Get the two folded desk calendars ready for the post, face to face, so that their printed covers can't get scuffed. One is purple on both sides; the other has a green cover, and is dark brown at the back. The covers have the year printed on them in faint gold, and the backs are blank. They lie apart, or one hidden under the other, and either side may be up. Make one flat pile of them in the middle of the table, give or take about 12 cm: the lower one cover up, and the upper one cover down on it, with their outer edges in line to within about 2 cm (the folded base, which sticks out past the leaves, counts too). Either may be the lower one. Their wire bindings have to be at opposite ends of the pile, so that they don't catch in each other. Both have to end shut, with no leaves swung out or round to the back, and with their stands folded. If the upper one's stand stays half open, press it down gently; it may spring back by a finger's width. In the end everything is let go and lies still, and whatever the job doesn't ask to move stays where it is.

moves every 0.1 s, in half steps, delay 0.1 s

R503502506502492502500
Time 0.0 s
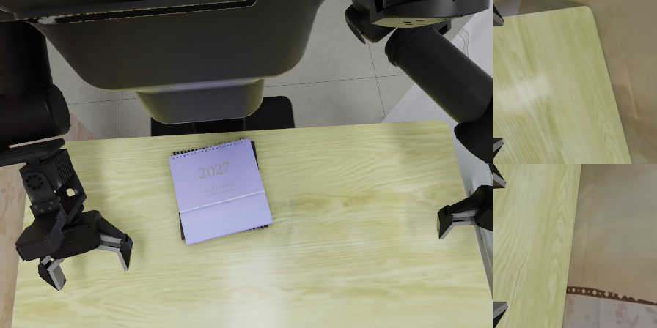C573 R438669246523559422404502473107e407604366 L599670261481582447404497529107e557625356

R509504515502484504500
R512508525503476508500e425478484
R515510534505470509500e414474477
R524512545507456513491
R529514551507450513491
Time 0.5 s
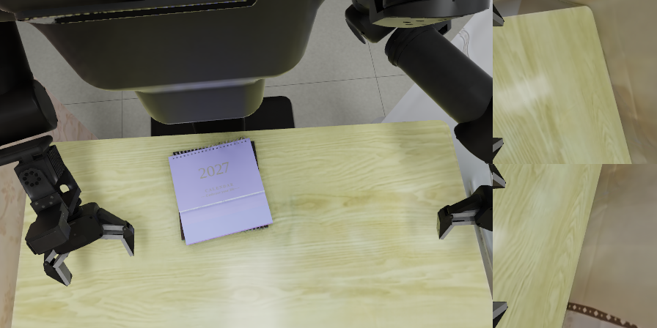C573 R442671252537563432413497450105e394600362 L599670261481582447404497529107e557625356

R529516553507448515489
R529516555509446515494
R529516555509446515492
R527514553507448515494
R527514553507448515492
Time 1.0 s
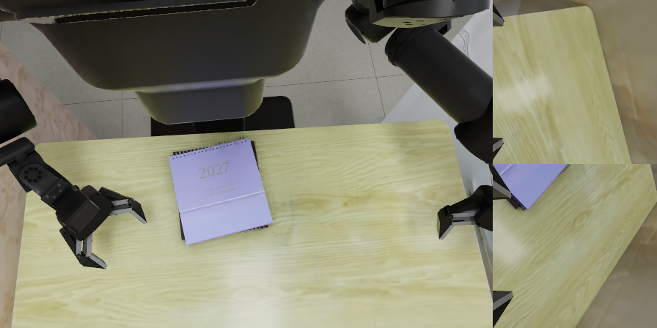C573 R448675265553572456442493419092e377595352 L599670261481582447404497529107e557625356

R529514553507448515495
R529514551507448513492
R529512551507446513494
R527512549507446515492
R527512547507448515495
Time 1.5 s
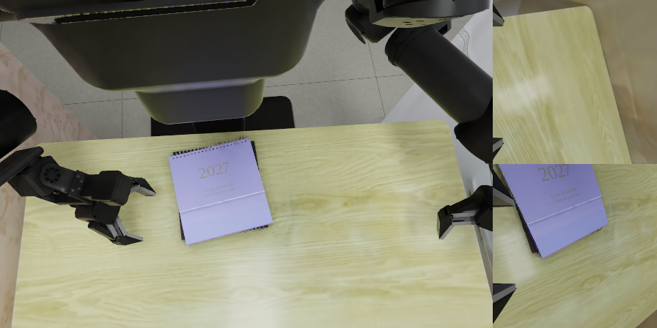C573 R456680281556582491492495400079e366595333 L599670261481582447404497529107e557625356

R524510537505458511494
R521506528503466508500
R514506521503474506500
R511504515502482504500
R505504509500488502500
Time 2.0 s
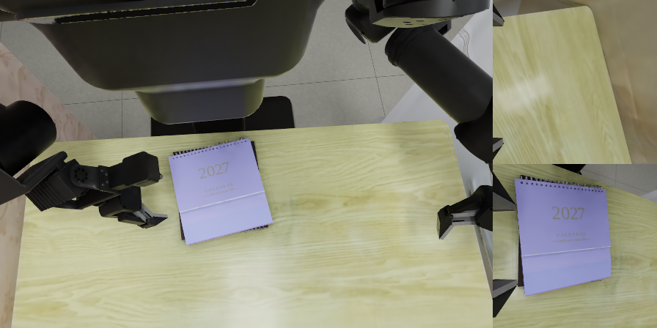C573 R460681288550586509519499402074e366599323 L599670261481582447404497529107e557625356

R503502506502494502500
hold
hold
hold
hold
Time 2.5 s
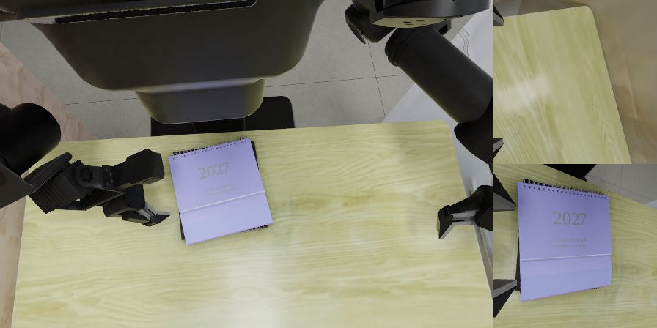C573 R460682289548587512523500403074e366600322 L599670261481582447404497529107e558625356

R500510504501498492500 L493502507500508498500
R497520510504498484500 L489504513500516498500
R484538517506500477500 L481510526502526496500e532466541
R484544520509500471500 L478514534502532496500e543456551
R477560526511500467500 L471520549505544492500
R479568526510500461500 L466522555505550492500
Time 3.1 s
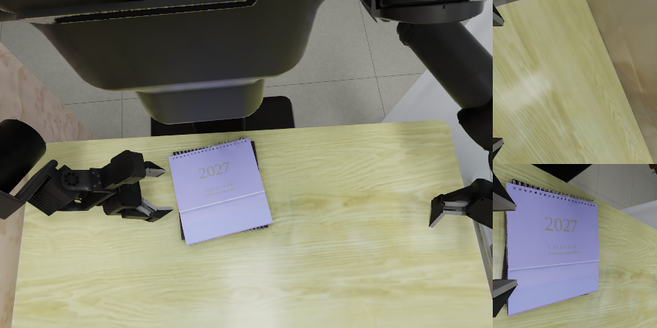C573 R461688293567573517525499403074e366599322 L594671265472583451413500549107e563619363

R486574517508500477500 L462522558505554492500
R496572504505502494500 L462522557505554492500e547448533
R514538499 L460522556507554493500e548450527
R516516502 L462522558505554490500
R528504505 L460522556505554492500
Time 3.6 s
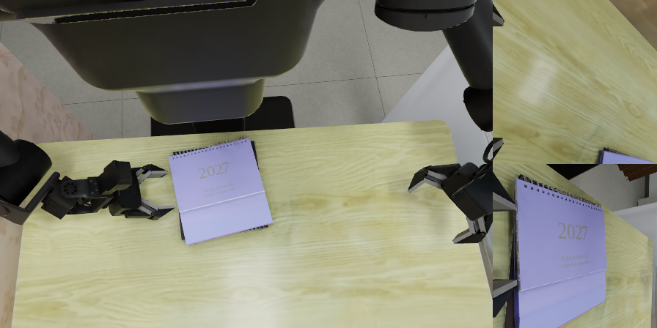C573 R460701297576562520525500403074e373608324 L584676278459586470446504584107e573608371

R535504510 L462522557505554492500
R559498516 L462520555505556492500
R574498520500498498500 L462520555505554492500
R584496523 L460520554505554492500
R582498520500496498500 L460520554503554494500
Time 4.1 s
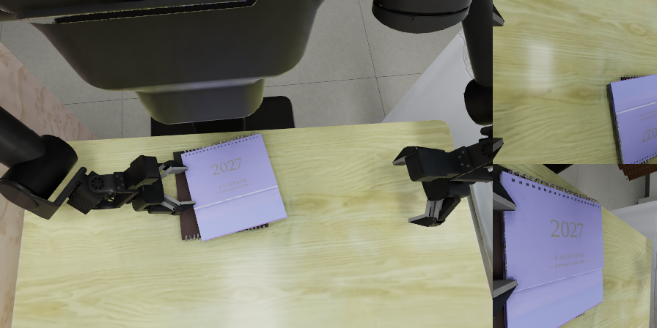C573 R475702300576562520525500403074e379614326 L573681293457590496498504600107e583600371

R582496520 L461518552503554494500
R583496518 L463518553505554492500
R584496521 L466512543503546494500
R584496523500496498500 L471510533502538496500
R582496524 L479508524500528498500
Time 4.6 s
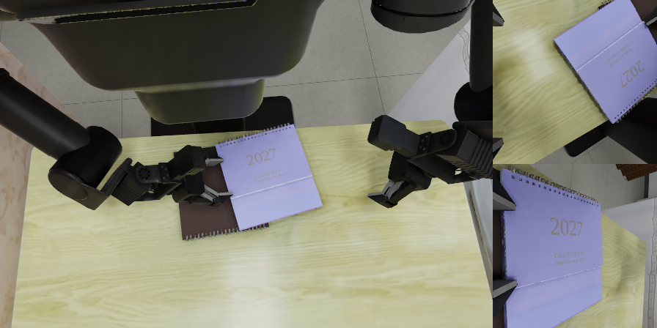C573 R495702305576562522528500404074e391621330 L565685304465592515539501592107e589596369

R580500522 L484504517500520498500
R580500522 L491502511500512498500
R582498522500498500500 L493502507500508500500
R562498518 L496502504
R543498514
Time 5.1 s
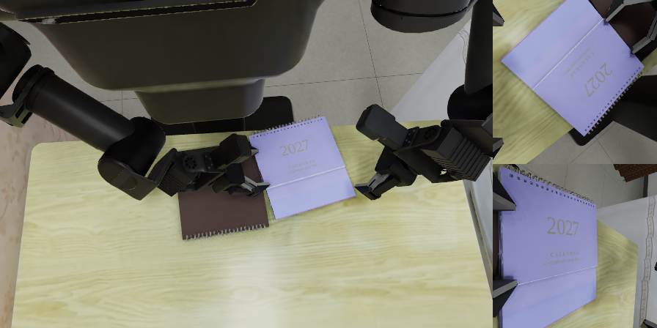C573 R512702310575562523529500404074e402627331 L562686306467593518548500587107e591596367

R517498508
R508490503
R494476495
R489464493
R477470470499506510500
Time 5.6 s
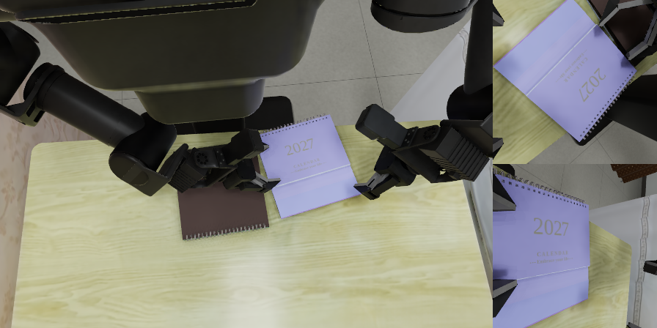C573 R516698311575562523529500404074e405627332 L562686307467593518549500587107e591596367

R471478451496510518500
R468480438494512520500
R466484434494514520500
R468488437496514518500
R474490443496512518500
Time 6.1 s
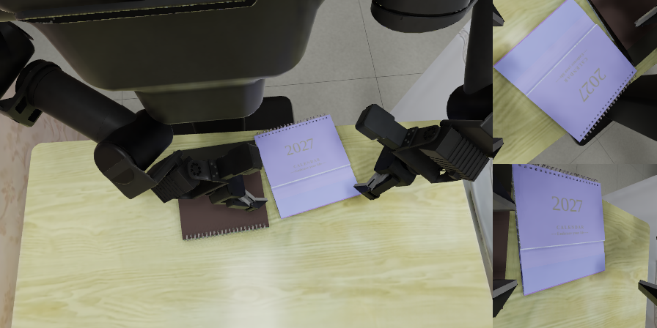C573 R508694298566574514520501402074e403627333 L562686307467593518549500587107e591596367

R484492458497508512500
R492492475497506506500
R495498489
R498498496
hold
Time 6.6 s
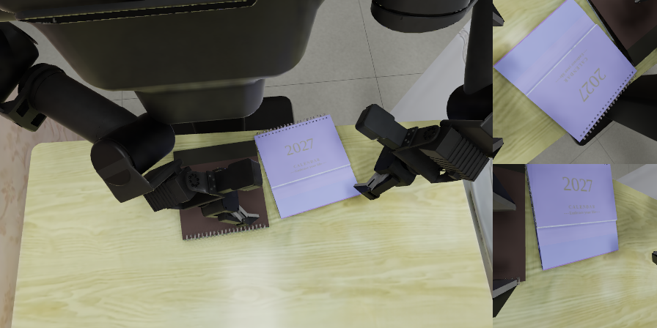C573 R505692290561579509514500401074e405627332 L562686307467593518549500587107e591595367

hold
R510504501 L493504513500508500500
R518508502 L485506525500514500500
R534512503 L474510542500522500500
R542516504 L465514553500528500500
R558520506 L453518570500536500500
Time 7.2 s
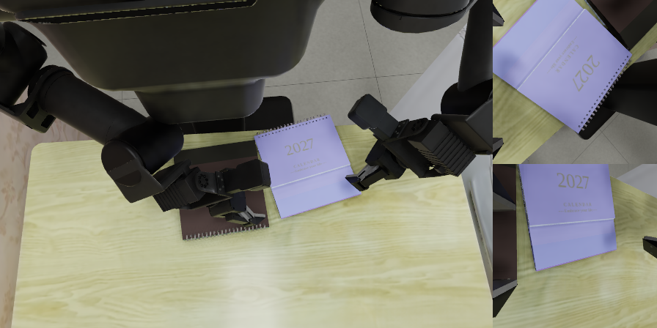C573 R509694290561579509514500401074e408629331 L559688312471593521559500581107e591595368

R566526507 L446520581500544500500
R542532504e529514475 L439522588500546500500
R514538501e505508472 L439522586500546500500
R494540497 L437520586500546502500
R494534499 L435520584500546502500
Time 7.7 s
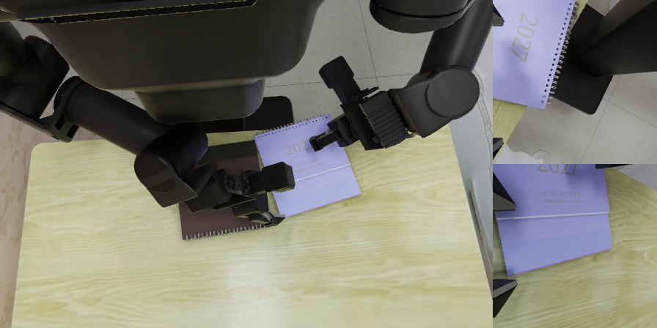C573 R519701291561579509514500401074e416632327 L547694332484594529586499551107e589594370

R492524499 L436526576502534502500
R492518497 L435530566502522504500
R488510497e483500484 L445538551500510502500
R480510498e478500484 L450544539
R457508486500506502500 L470550517
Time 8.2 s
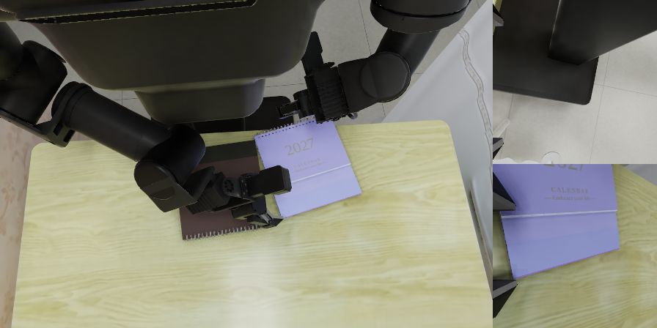C573 R517706291561579509514500401074e413631326 L533704350491594532596499529107e582599373

R442502476500514500500 L486554503
R431506471500522502500 L499538490
R430506473500526502500 L499518488
R430506479502526502500 L504506476
R428508481502524502500 L507502467500502502500
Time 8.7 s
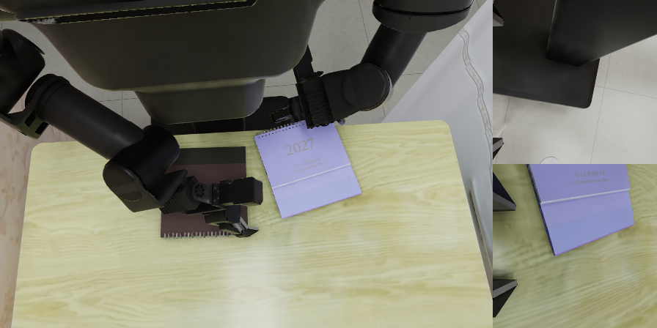C573 R505705285563578498498499400074e406628330 L532711349490594533596500529107e579604371

R425508484502526502500 L524502456500512500500
R425506486502526502500 L537502449498522498500
R426506493502524502500 L538502443498524498500
R424508492500526504500 L534502443498524500500
R424508496502526504500 L532504441496524500500
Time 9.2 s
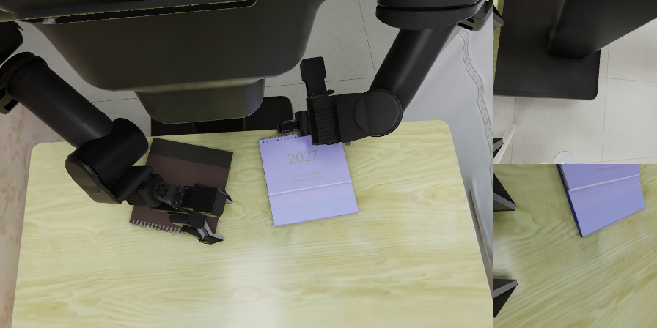C573 R487705279560578483473499404074e398621339 L539711339495594535599501513107e582610361

R425506503502524502500 L532502441498524498500
R425506505502524502500 L528502439498524498500
R423506508502526502500 L525502436496524500500
R425506511502526502500 L521502436498524500500
R424506514502524502500 L521500436498524500500
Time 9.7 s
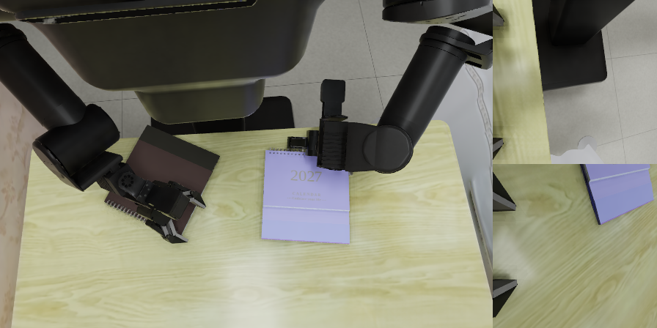C573 R472705279556578471454500411074e394614348 L545712327502594535600500492107e585615349

R424506518502524502500 L515502433496524500500
R426506521502526502500 L511500433498524500500e511516427
R427506523504526502500 L507500432498524500500e514512419
R429508527504526502500 L515500429496526498500
R429506529502526502500 L509500433498524500500
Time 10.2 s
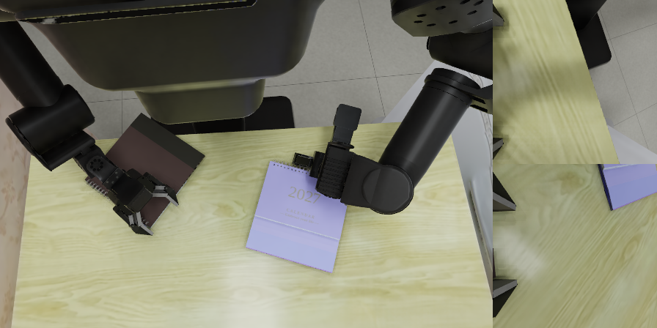C573 R453705282547578458434500425074e392604358 L549712312511594533595500468107e586620331

R428508535502524502500 L501500434498524500500
R430508539504524502500 L497500431496524500500e500504420
R432508541504526502500 L493500433498524502500e501498414
R434506542504526502500 L497498429498524500500
R435506546504526502500 L489498429498522500500
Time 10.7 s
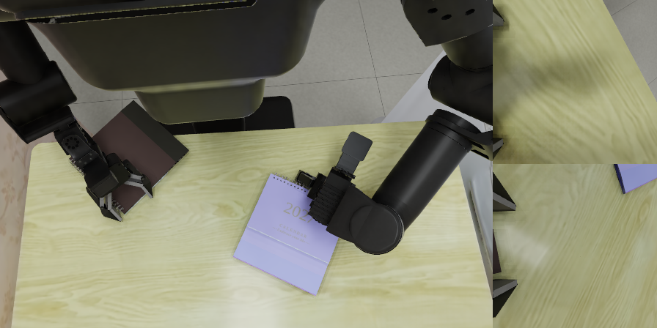C573 R439705288538578450420500440074e394596366 L549712299517594531587501450107e585622316

R450506539502520502500 L469500429496512500500
R465506533502514502500 L457500427e474498423
R483500512502506502500 L460498442e483490428
R496494500e490494497 L477498449
R500458496e481468506 L490494479
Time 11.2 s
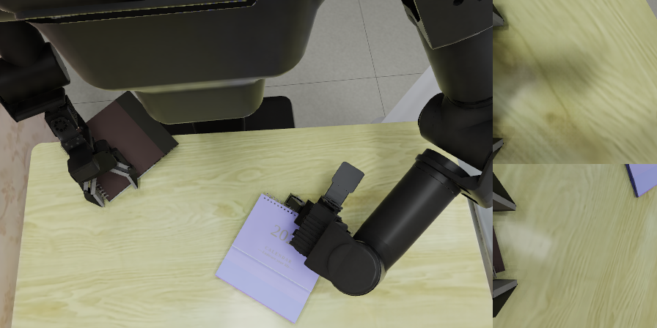C573 R431705294531579446413500450074e396590371 L543712285520594529583500444107e580622300

R502424498 L498488500
R487428533506516482500 L503456506e539470488
R472446563510530465500 L502424504e554456479
R461468585514534463500 L533414493
R459480584514534463500 L555418495498500500500
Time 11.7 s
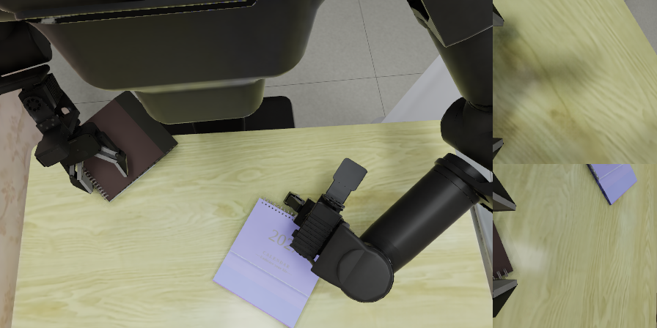C573 R429690300537575444409517463074e394578375 L542701285519594529583501445107e586616297

R462486581514536461500 L575436491498494500500
R462490581514536463500e499470506 L586452487498492498500e566434507
R464494579514534463500e494480501 L594462481498490498500e558434506
R468498583514532461500 L603468476498490498500
R468500579512534461500 L603472476498488498500
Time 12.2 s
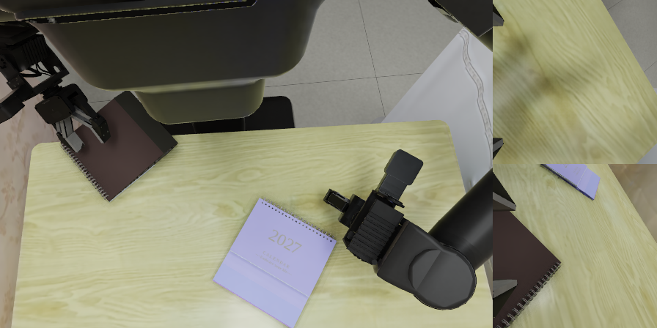C573 R420686319544566439415553496074e396570378 L561688283517594530586501449107e601602299

R468502577512534463500 L601472476498486498500
R468508575512534463500e494512495 L584476482498488500500
R469512573514534461500e491520493 L568482487498490500500e523460506
R470516575514532459495 L547488493500494500500e518464498
R469518573512532461495 L537488488498496498500
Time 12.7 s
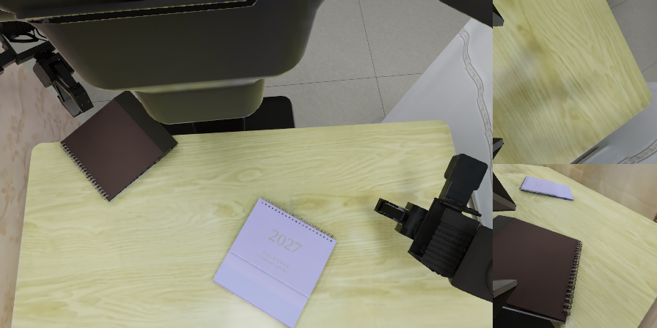C573 R412687338546555431444579526073e397572377 L582682279514594532590501457107e608593303

R472524559509528469500 L521492490
R477528548509522475500 L513494495
R485524533506516482500 L504498496
R490520523505512486500 Le505480490
R493512513503508492500 Le505478486
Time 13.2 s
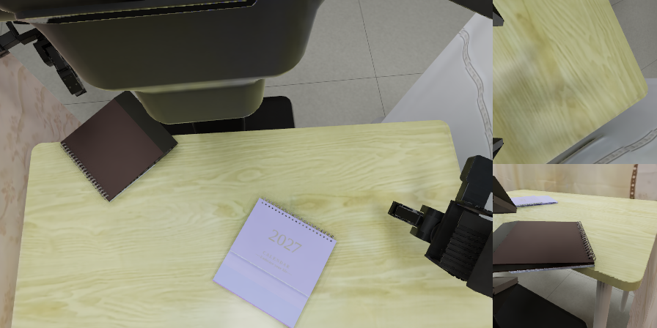C573 R407691351544549425472587541069e397581375 L586681278514594531591500459107e610589303

R495508510500504496500 L503496494
R498504504 L501496494
Re490502495
Re490500495
hold
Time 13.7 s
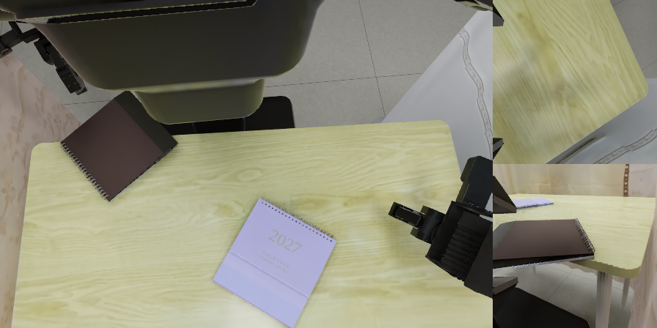C573 R406693352543548424476588542069e397584374 L587681278514594531591500459107e610587302

hold
hold
hold
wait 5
R501508492498496498500
R502516482496492496500
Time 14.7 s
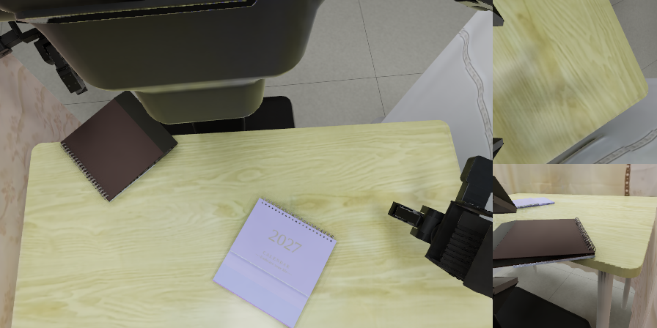C573 R406693352544548424476588542069e396587372 L587681278514594531591500458107e610587302

R501528466491486493500
R502536460489480491500
R506546444485478490500
R508548437485476488500
R520538438491484493500
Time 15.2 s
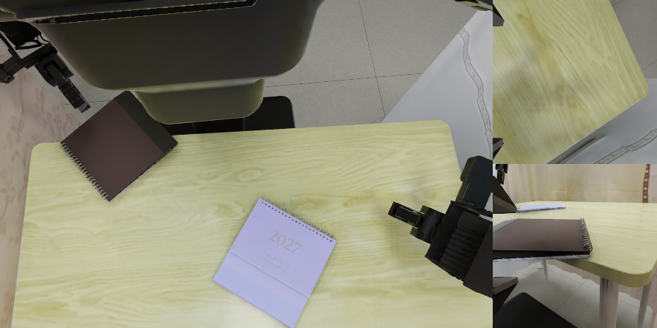C573 R407702342560537429477593529069e394598365 L587681278514594531591500459107e610587302

R528524442494492497500
R541510456
R543506456
R527492475498500498491
R511482495500500498491
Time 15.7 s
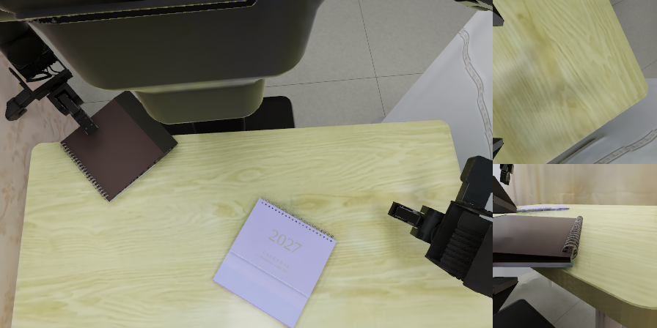C573 R415705330563534430477594525067e393602361 L587681278514594531591500459107e610587302

R499474508502500498483
R495468506500500498488
R497466508500500500481
R497468506500500500487
R498468504500500500481
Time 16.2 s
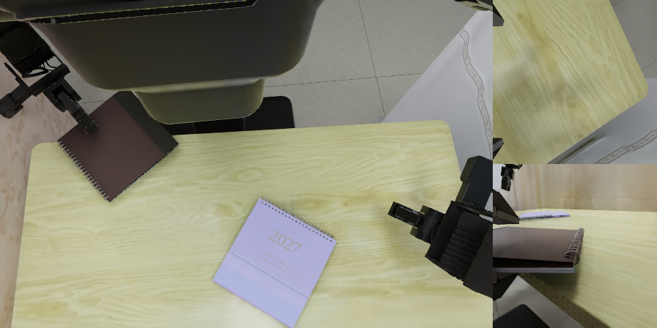C573 R414699331563534430477594525044e391596364 L587681278514594531591500459107e610587302

R498470502500500500487
R500472502500500500473
R502474500500500500479
R502478498500500500477
R502482496500500500487
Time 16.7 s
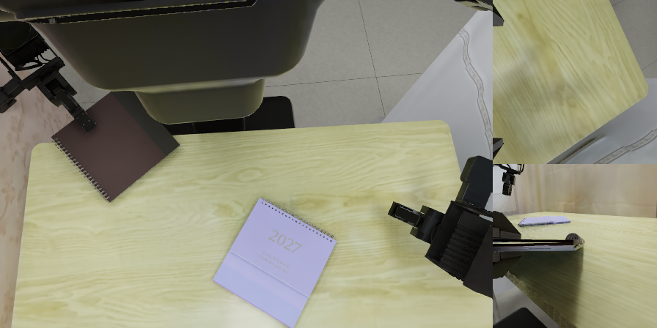C573 R414692331563535431477594526011e388588367 L587681278514594531591500459107e610587302

R502482496500500500489
R505480494498500498489
R505478494502500500489
R507474493504500504490
R507476495e503470514
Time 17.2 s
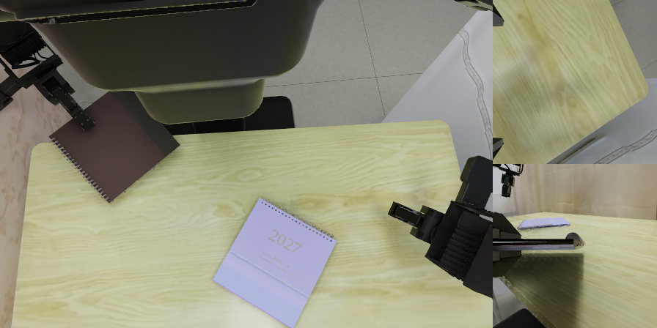C573 R415689330563536431476593527011e387584368 L587681278514594531591500459107e610587302

R504484498e505480511
R502492498
R502496500
hold
hold
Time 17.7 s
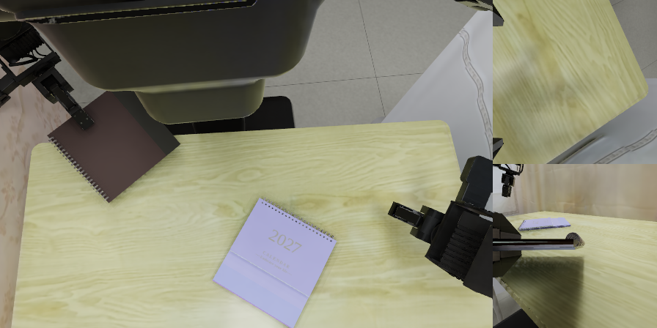C573 R416686329562537431475593527011e387579370 L587681278514594531591500459107e610587302

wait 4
R505486494
R509472489502500500490
R514456485
R516444483
R532446465502494502490
R547452448504492504490
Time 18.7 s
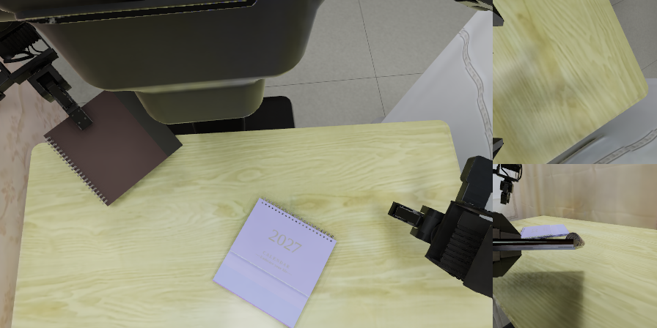C573 R420676324563539432474592529011e385571370 L587681278514594531591500459107e610587302

R562462428502490502490
R570474423504488502490
R575480415502488502490
R575482413502488502490
R579486415500488500490
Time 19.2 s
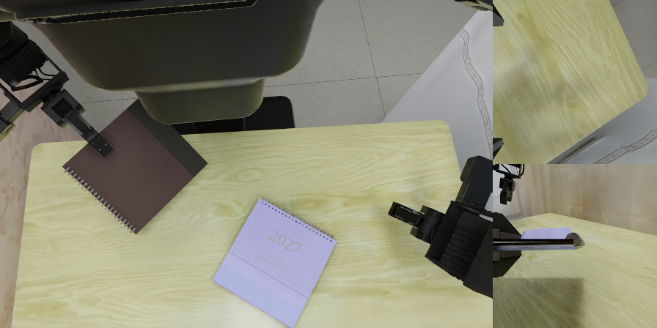C573 R437671305567545440467590530011e382569368 L587681278514594531591500459107e610587302

R583484418498488498490e501550490
R588488426496488496490e509564491
R590490429493490493490
R593494435493490491490
R595494437493490489490
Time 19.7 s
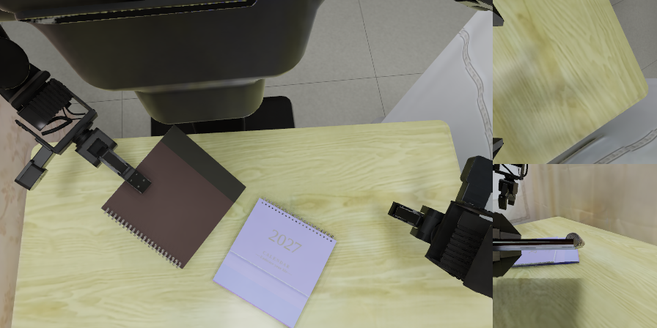C573 R456670290573542446466591526011e382582365 L587681278514594531591500459107e610587302

R595494437491488489490
R595496439491488491490
R580498448493492491490
R565496456495494491490
R545498468496496496490
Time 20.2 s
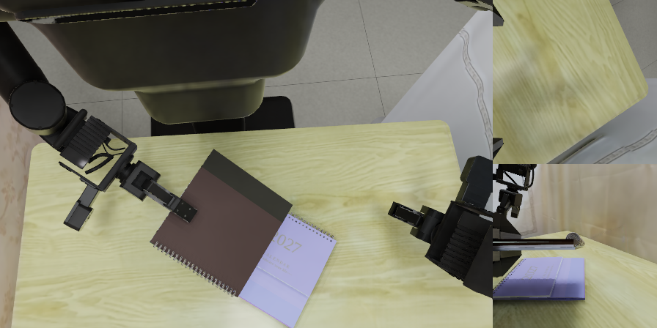C573 R479669276581533451472594518011e389602358 L587681278514594531591500459107e610587302

R537496476496496496490
R523500486
R515500491
R508500497
R504500500
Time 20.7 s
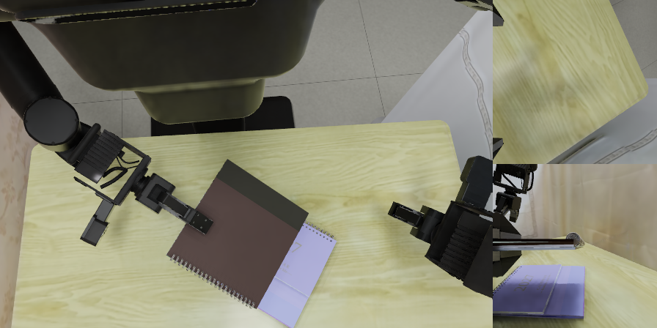C573 R484669272582531452473595516011e392608355 L587681278514594531591500459107e610587302

hold
hold
R511508495
R519514490
R532522481
R541528476
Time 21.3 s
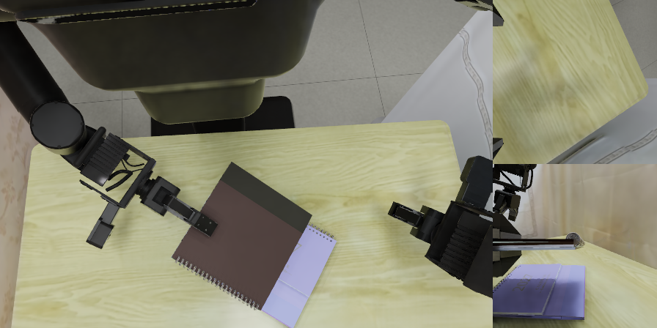C573 R486671271582531452473595516011e394610354 L587681278514594531591500459107e610587302

R554536467
R562542460
R567544456
R567544456
R539544474496498496490
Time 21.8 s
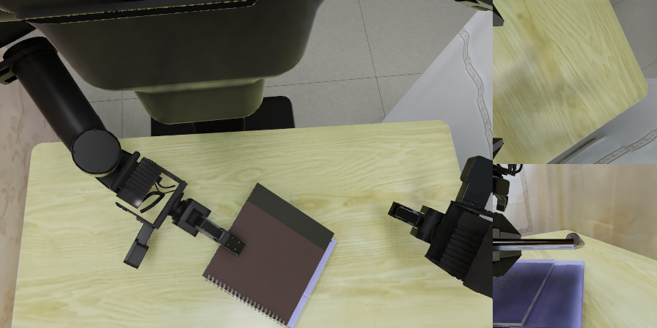C573 R501683262582532452473595516011e406622345 L587681278514594531591500459107e610587302

R513542489493498489490e502522456
R496542498495500493490e489514465
R498534502496498496490
R500520500498498498514
R498514498502500502510
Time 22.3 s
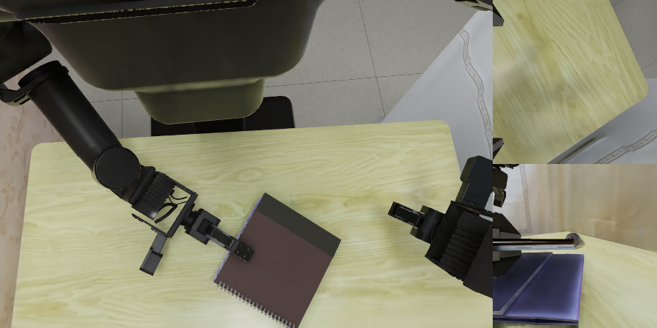C573 R502692261584525452479597513012e409627338 L587681278514594531591500459107e610587302

R502506498503500508519
R504508498507500513512
R506506497507500511520e489500491
R506508497507500511514e487502487
R504512498505498513512
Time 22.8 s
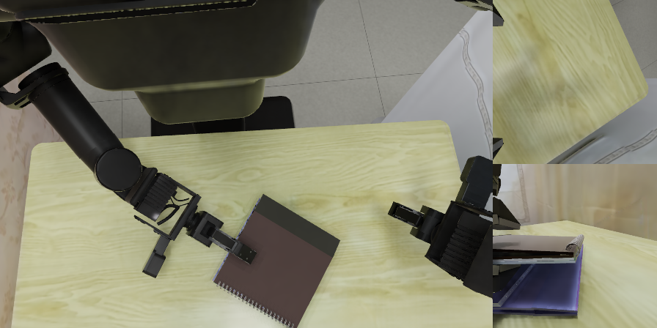C573 R503694260582534453471594517039e408627337 L587681278514594531591500459107e610587302

R502514498505500509506
R489508505
R479504512
R466504519
R462504520e465484507
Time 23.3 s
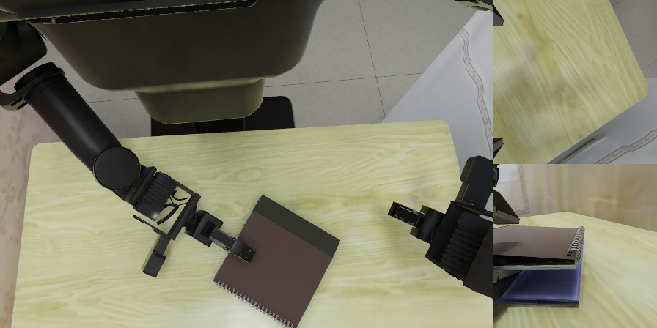C573 R501695262580538454467592520047e406626337 L587681278514594531591500459107e610587302

R464502518e465484507
R470500521
R479500514
R483502508
R490502503
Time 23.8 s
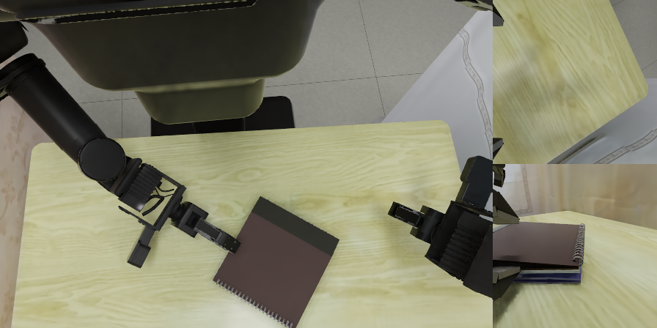C573 R495695266580538454467592520047e400623339 L587681278514594531591500459107e610587302

R494504501
R496502500
R496502500
R496504500
R496504500
R496504500
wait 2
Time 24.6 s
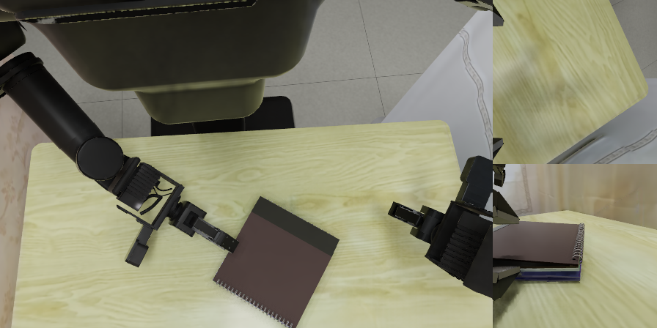C573 R494695266580539454467592520047e399622339 L587681278514594531591500459107e610587302

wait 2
R500490500502500504500
R500478502503500508500
R502460502505500511500
R502452504507500513500
R527458509511500515492
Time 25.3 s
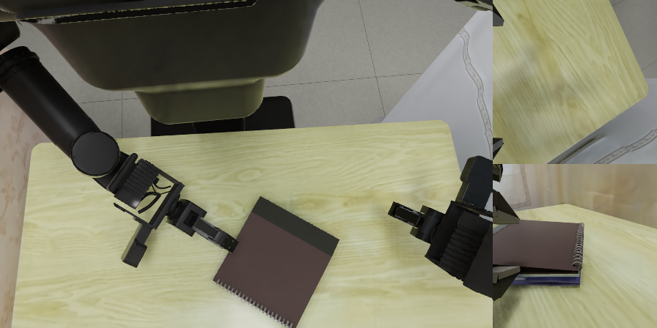C573 R493691266576547456460588523047e399621341 L587681278514594531591500459107e610587302

R551470513512500519492
R575484514510498517486
R583496510511500515490
R573510497507500509492
R560516486
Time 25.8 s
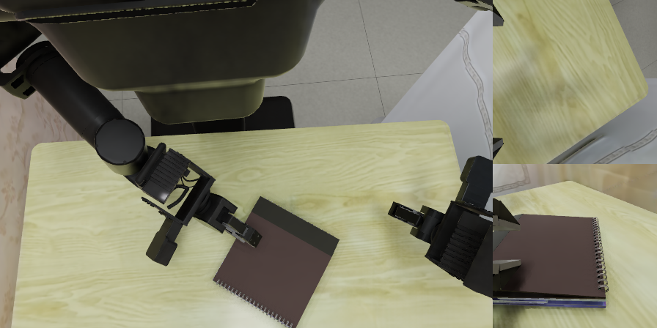C573 R508688269567564462445577532031e408624343 L587681278514594531591500459107e610587302

R527526487
R513526495e501512474
R504524500e490508475
R504518500
R504510500
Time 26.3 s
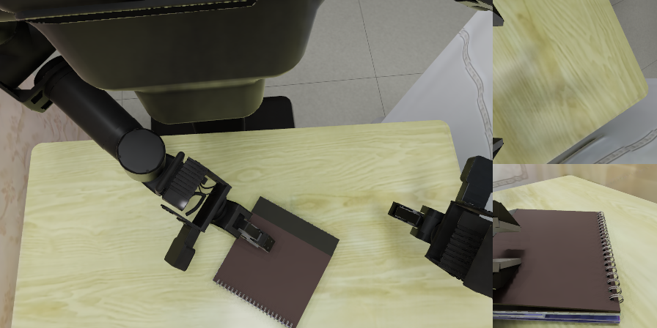C573 R511695267567564462445577532030e411627338 L587681278514594531591500459107e610587302

R502506500
Re493504487
R504500500e493502487
hold
hold
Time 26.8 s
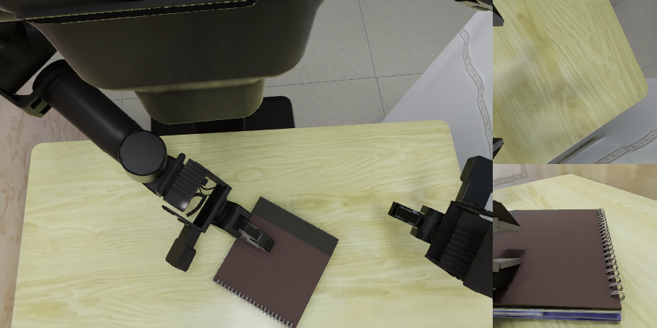C573 R511696267567564462445577532030e410628337 L587681278514594531591500459107e610587302

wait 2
R498488502
R492478503
R485464509
R481458512
R454452521500500500524
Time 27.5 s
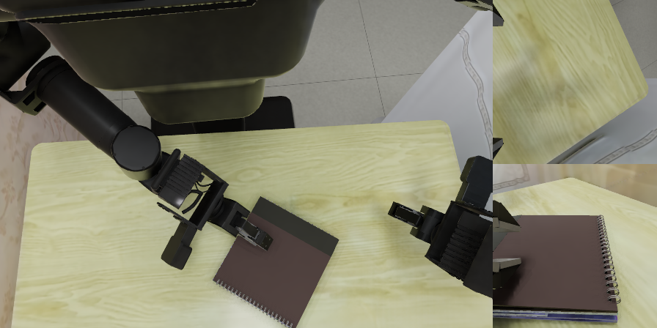C573 R509690268567564462445577532030e405624339 L587681278514594531591500459107e610587302

R429452529498500500524
R410456535498500500540
R406456539500500498531
R418466532500500498536
R433472527500500500522
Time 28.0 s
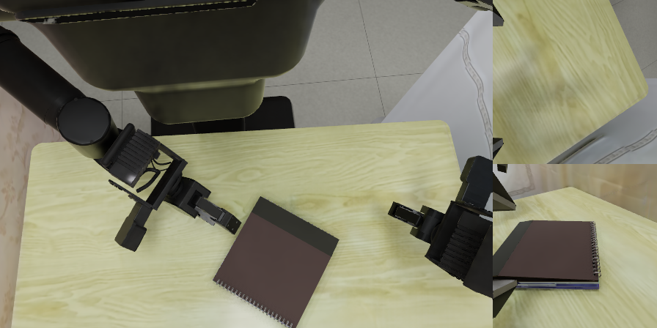C573 R491679275568562461446578531079e389614344 L587681278514594531591500459107e610587302

R454480521500500500520
R466484517500500500511
R479490510500500500509
R485494507
R494496501
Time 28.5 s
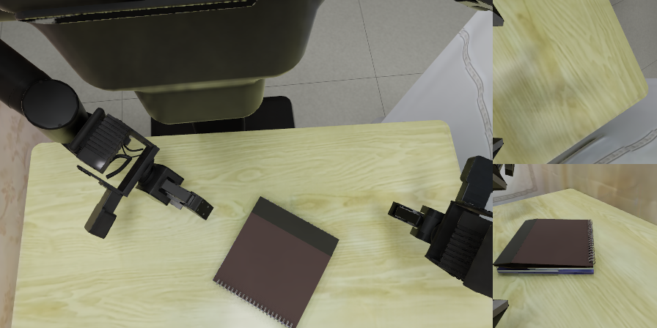C573 R481675279568562461446578531105e380605345 L587681278514594531591500459107e610587302

hold
hold
hold
hold
hold
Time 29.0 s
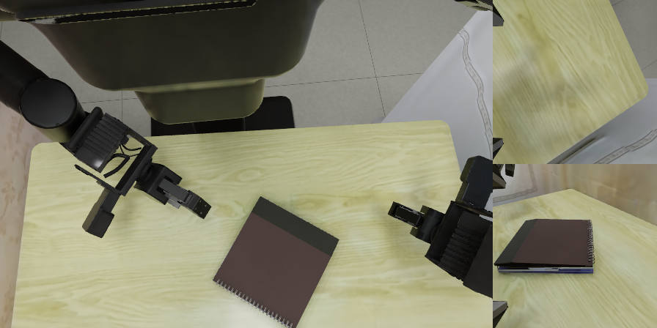C573 R481675279568562461446579531106e379604345 L587681278514594531591500459107e610587302

hold
hold
hold
hold
hold
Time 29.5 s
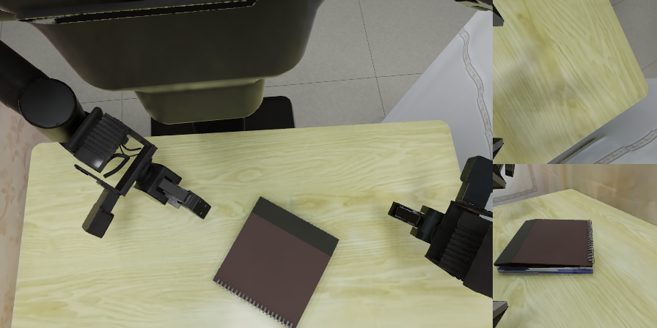C573 R481675279568562461446579531106e379604345 L587681278514594531591500459107e610587302

hold
hold
hold
hold
hold
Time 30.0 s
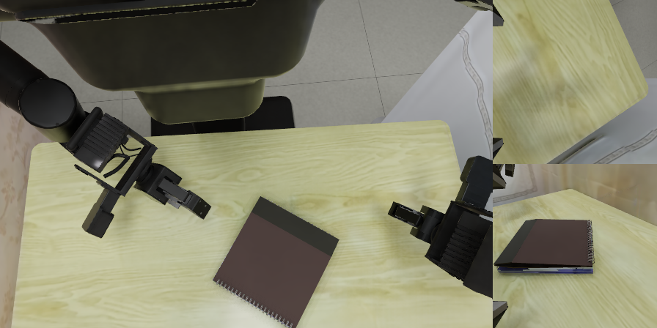C573 R481675279568562461446579531106e379604345 L587681278514594531591500459107e610587302

done
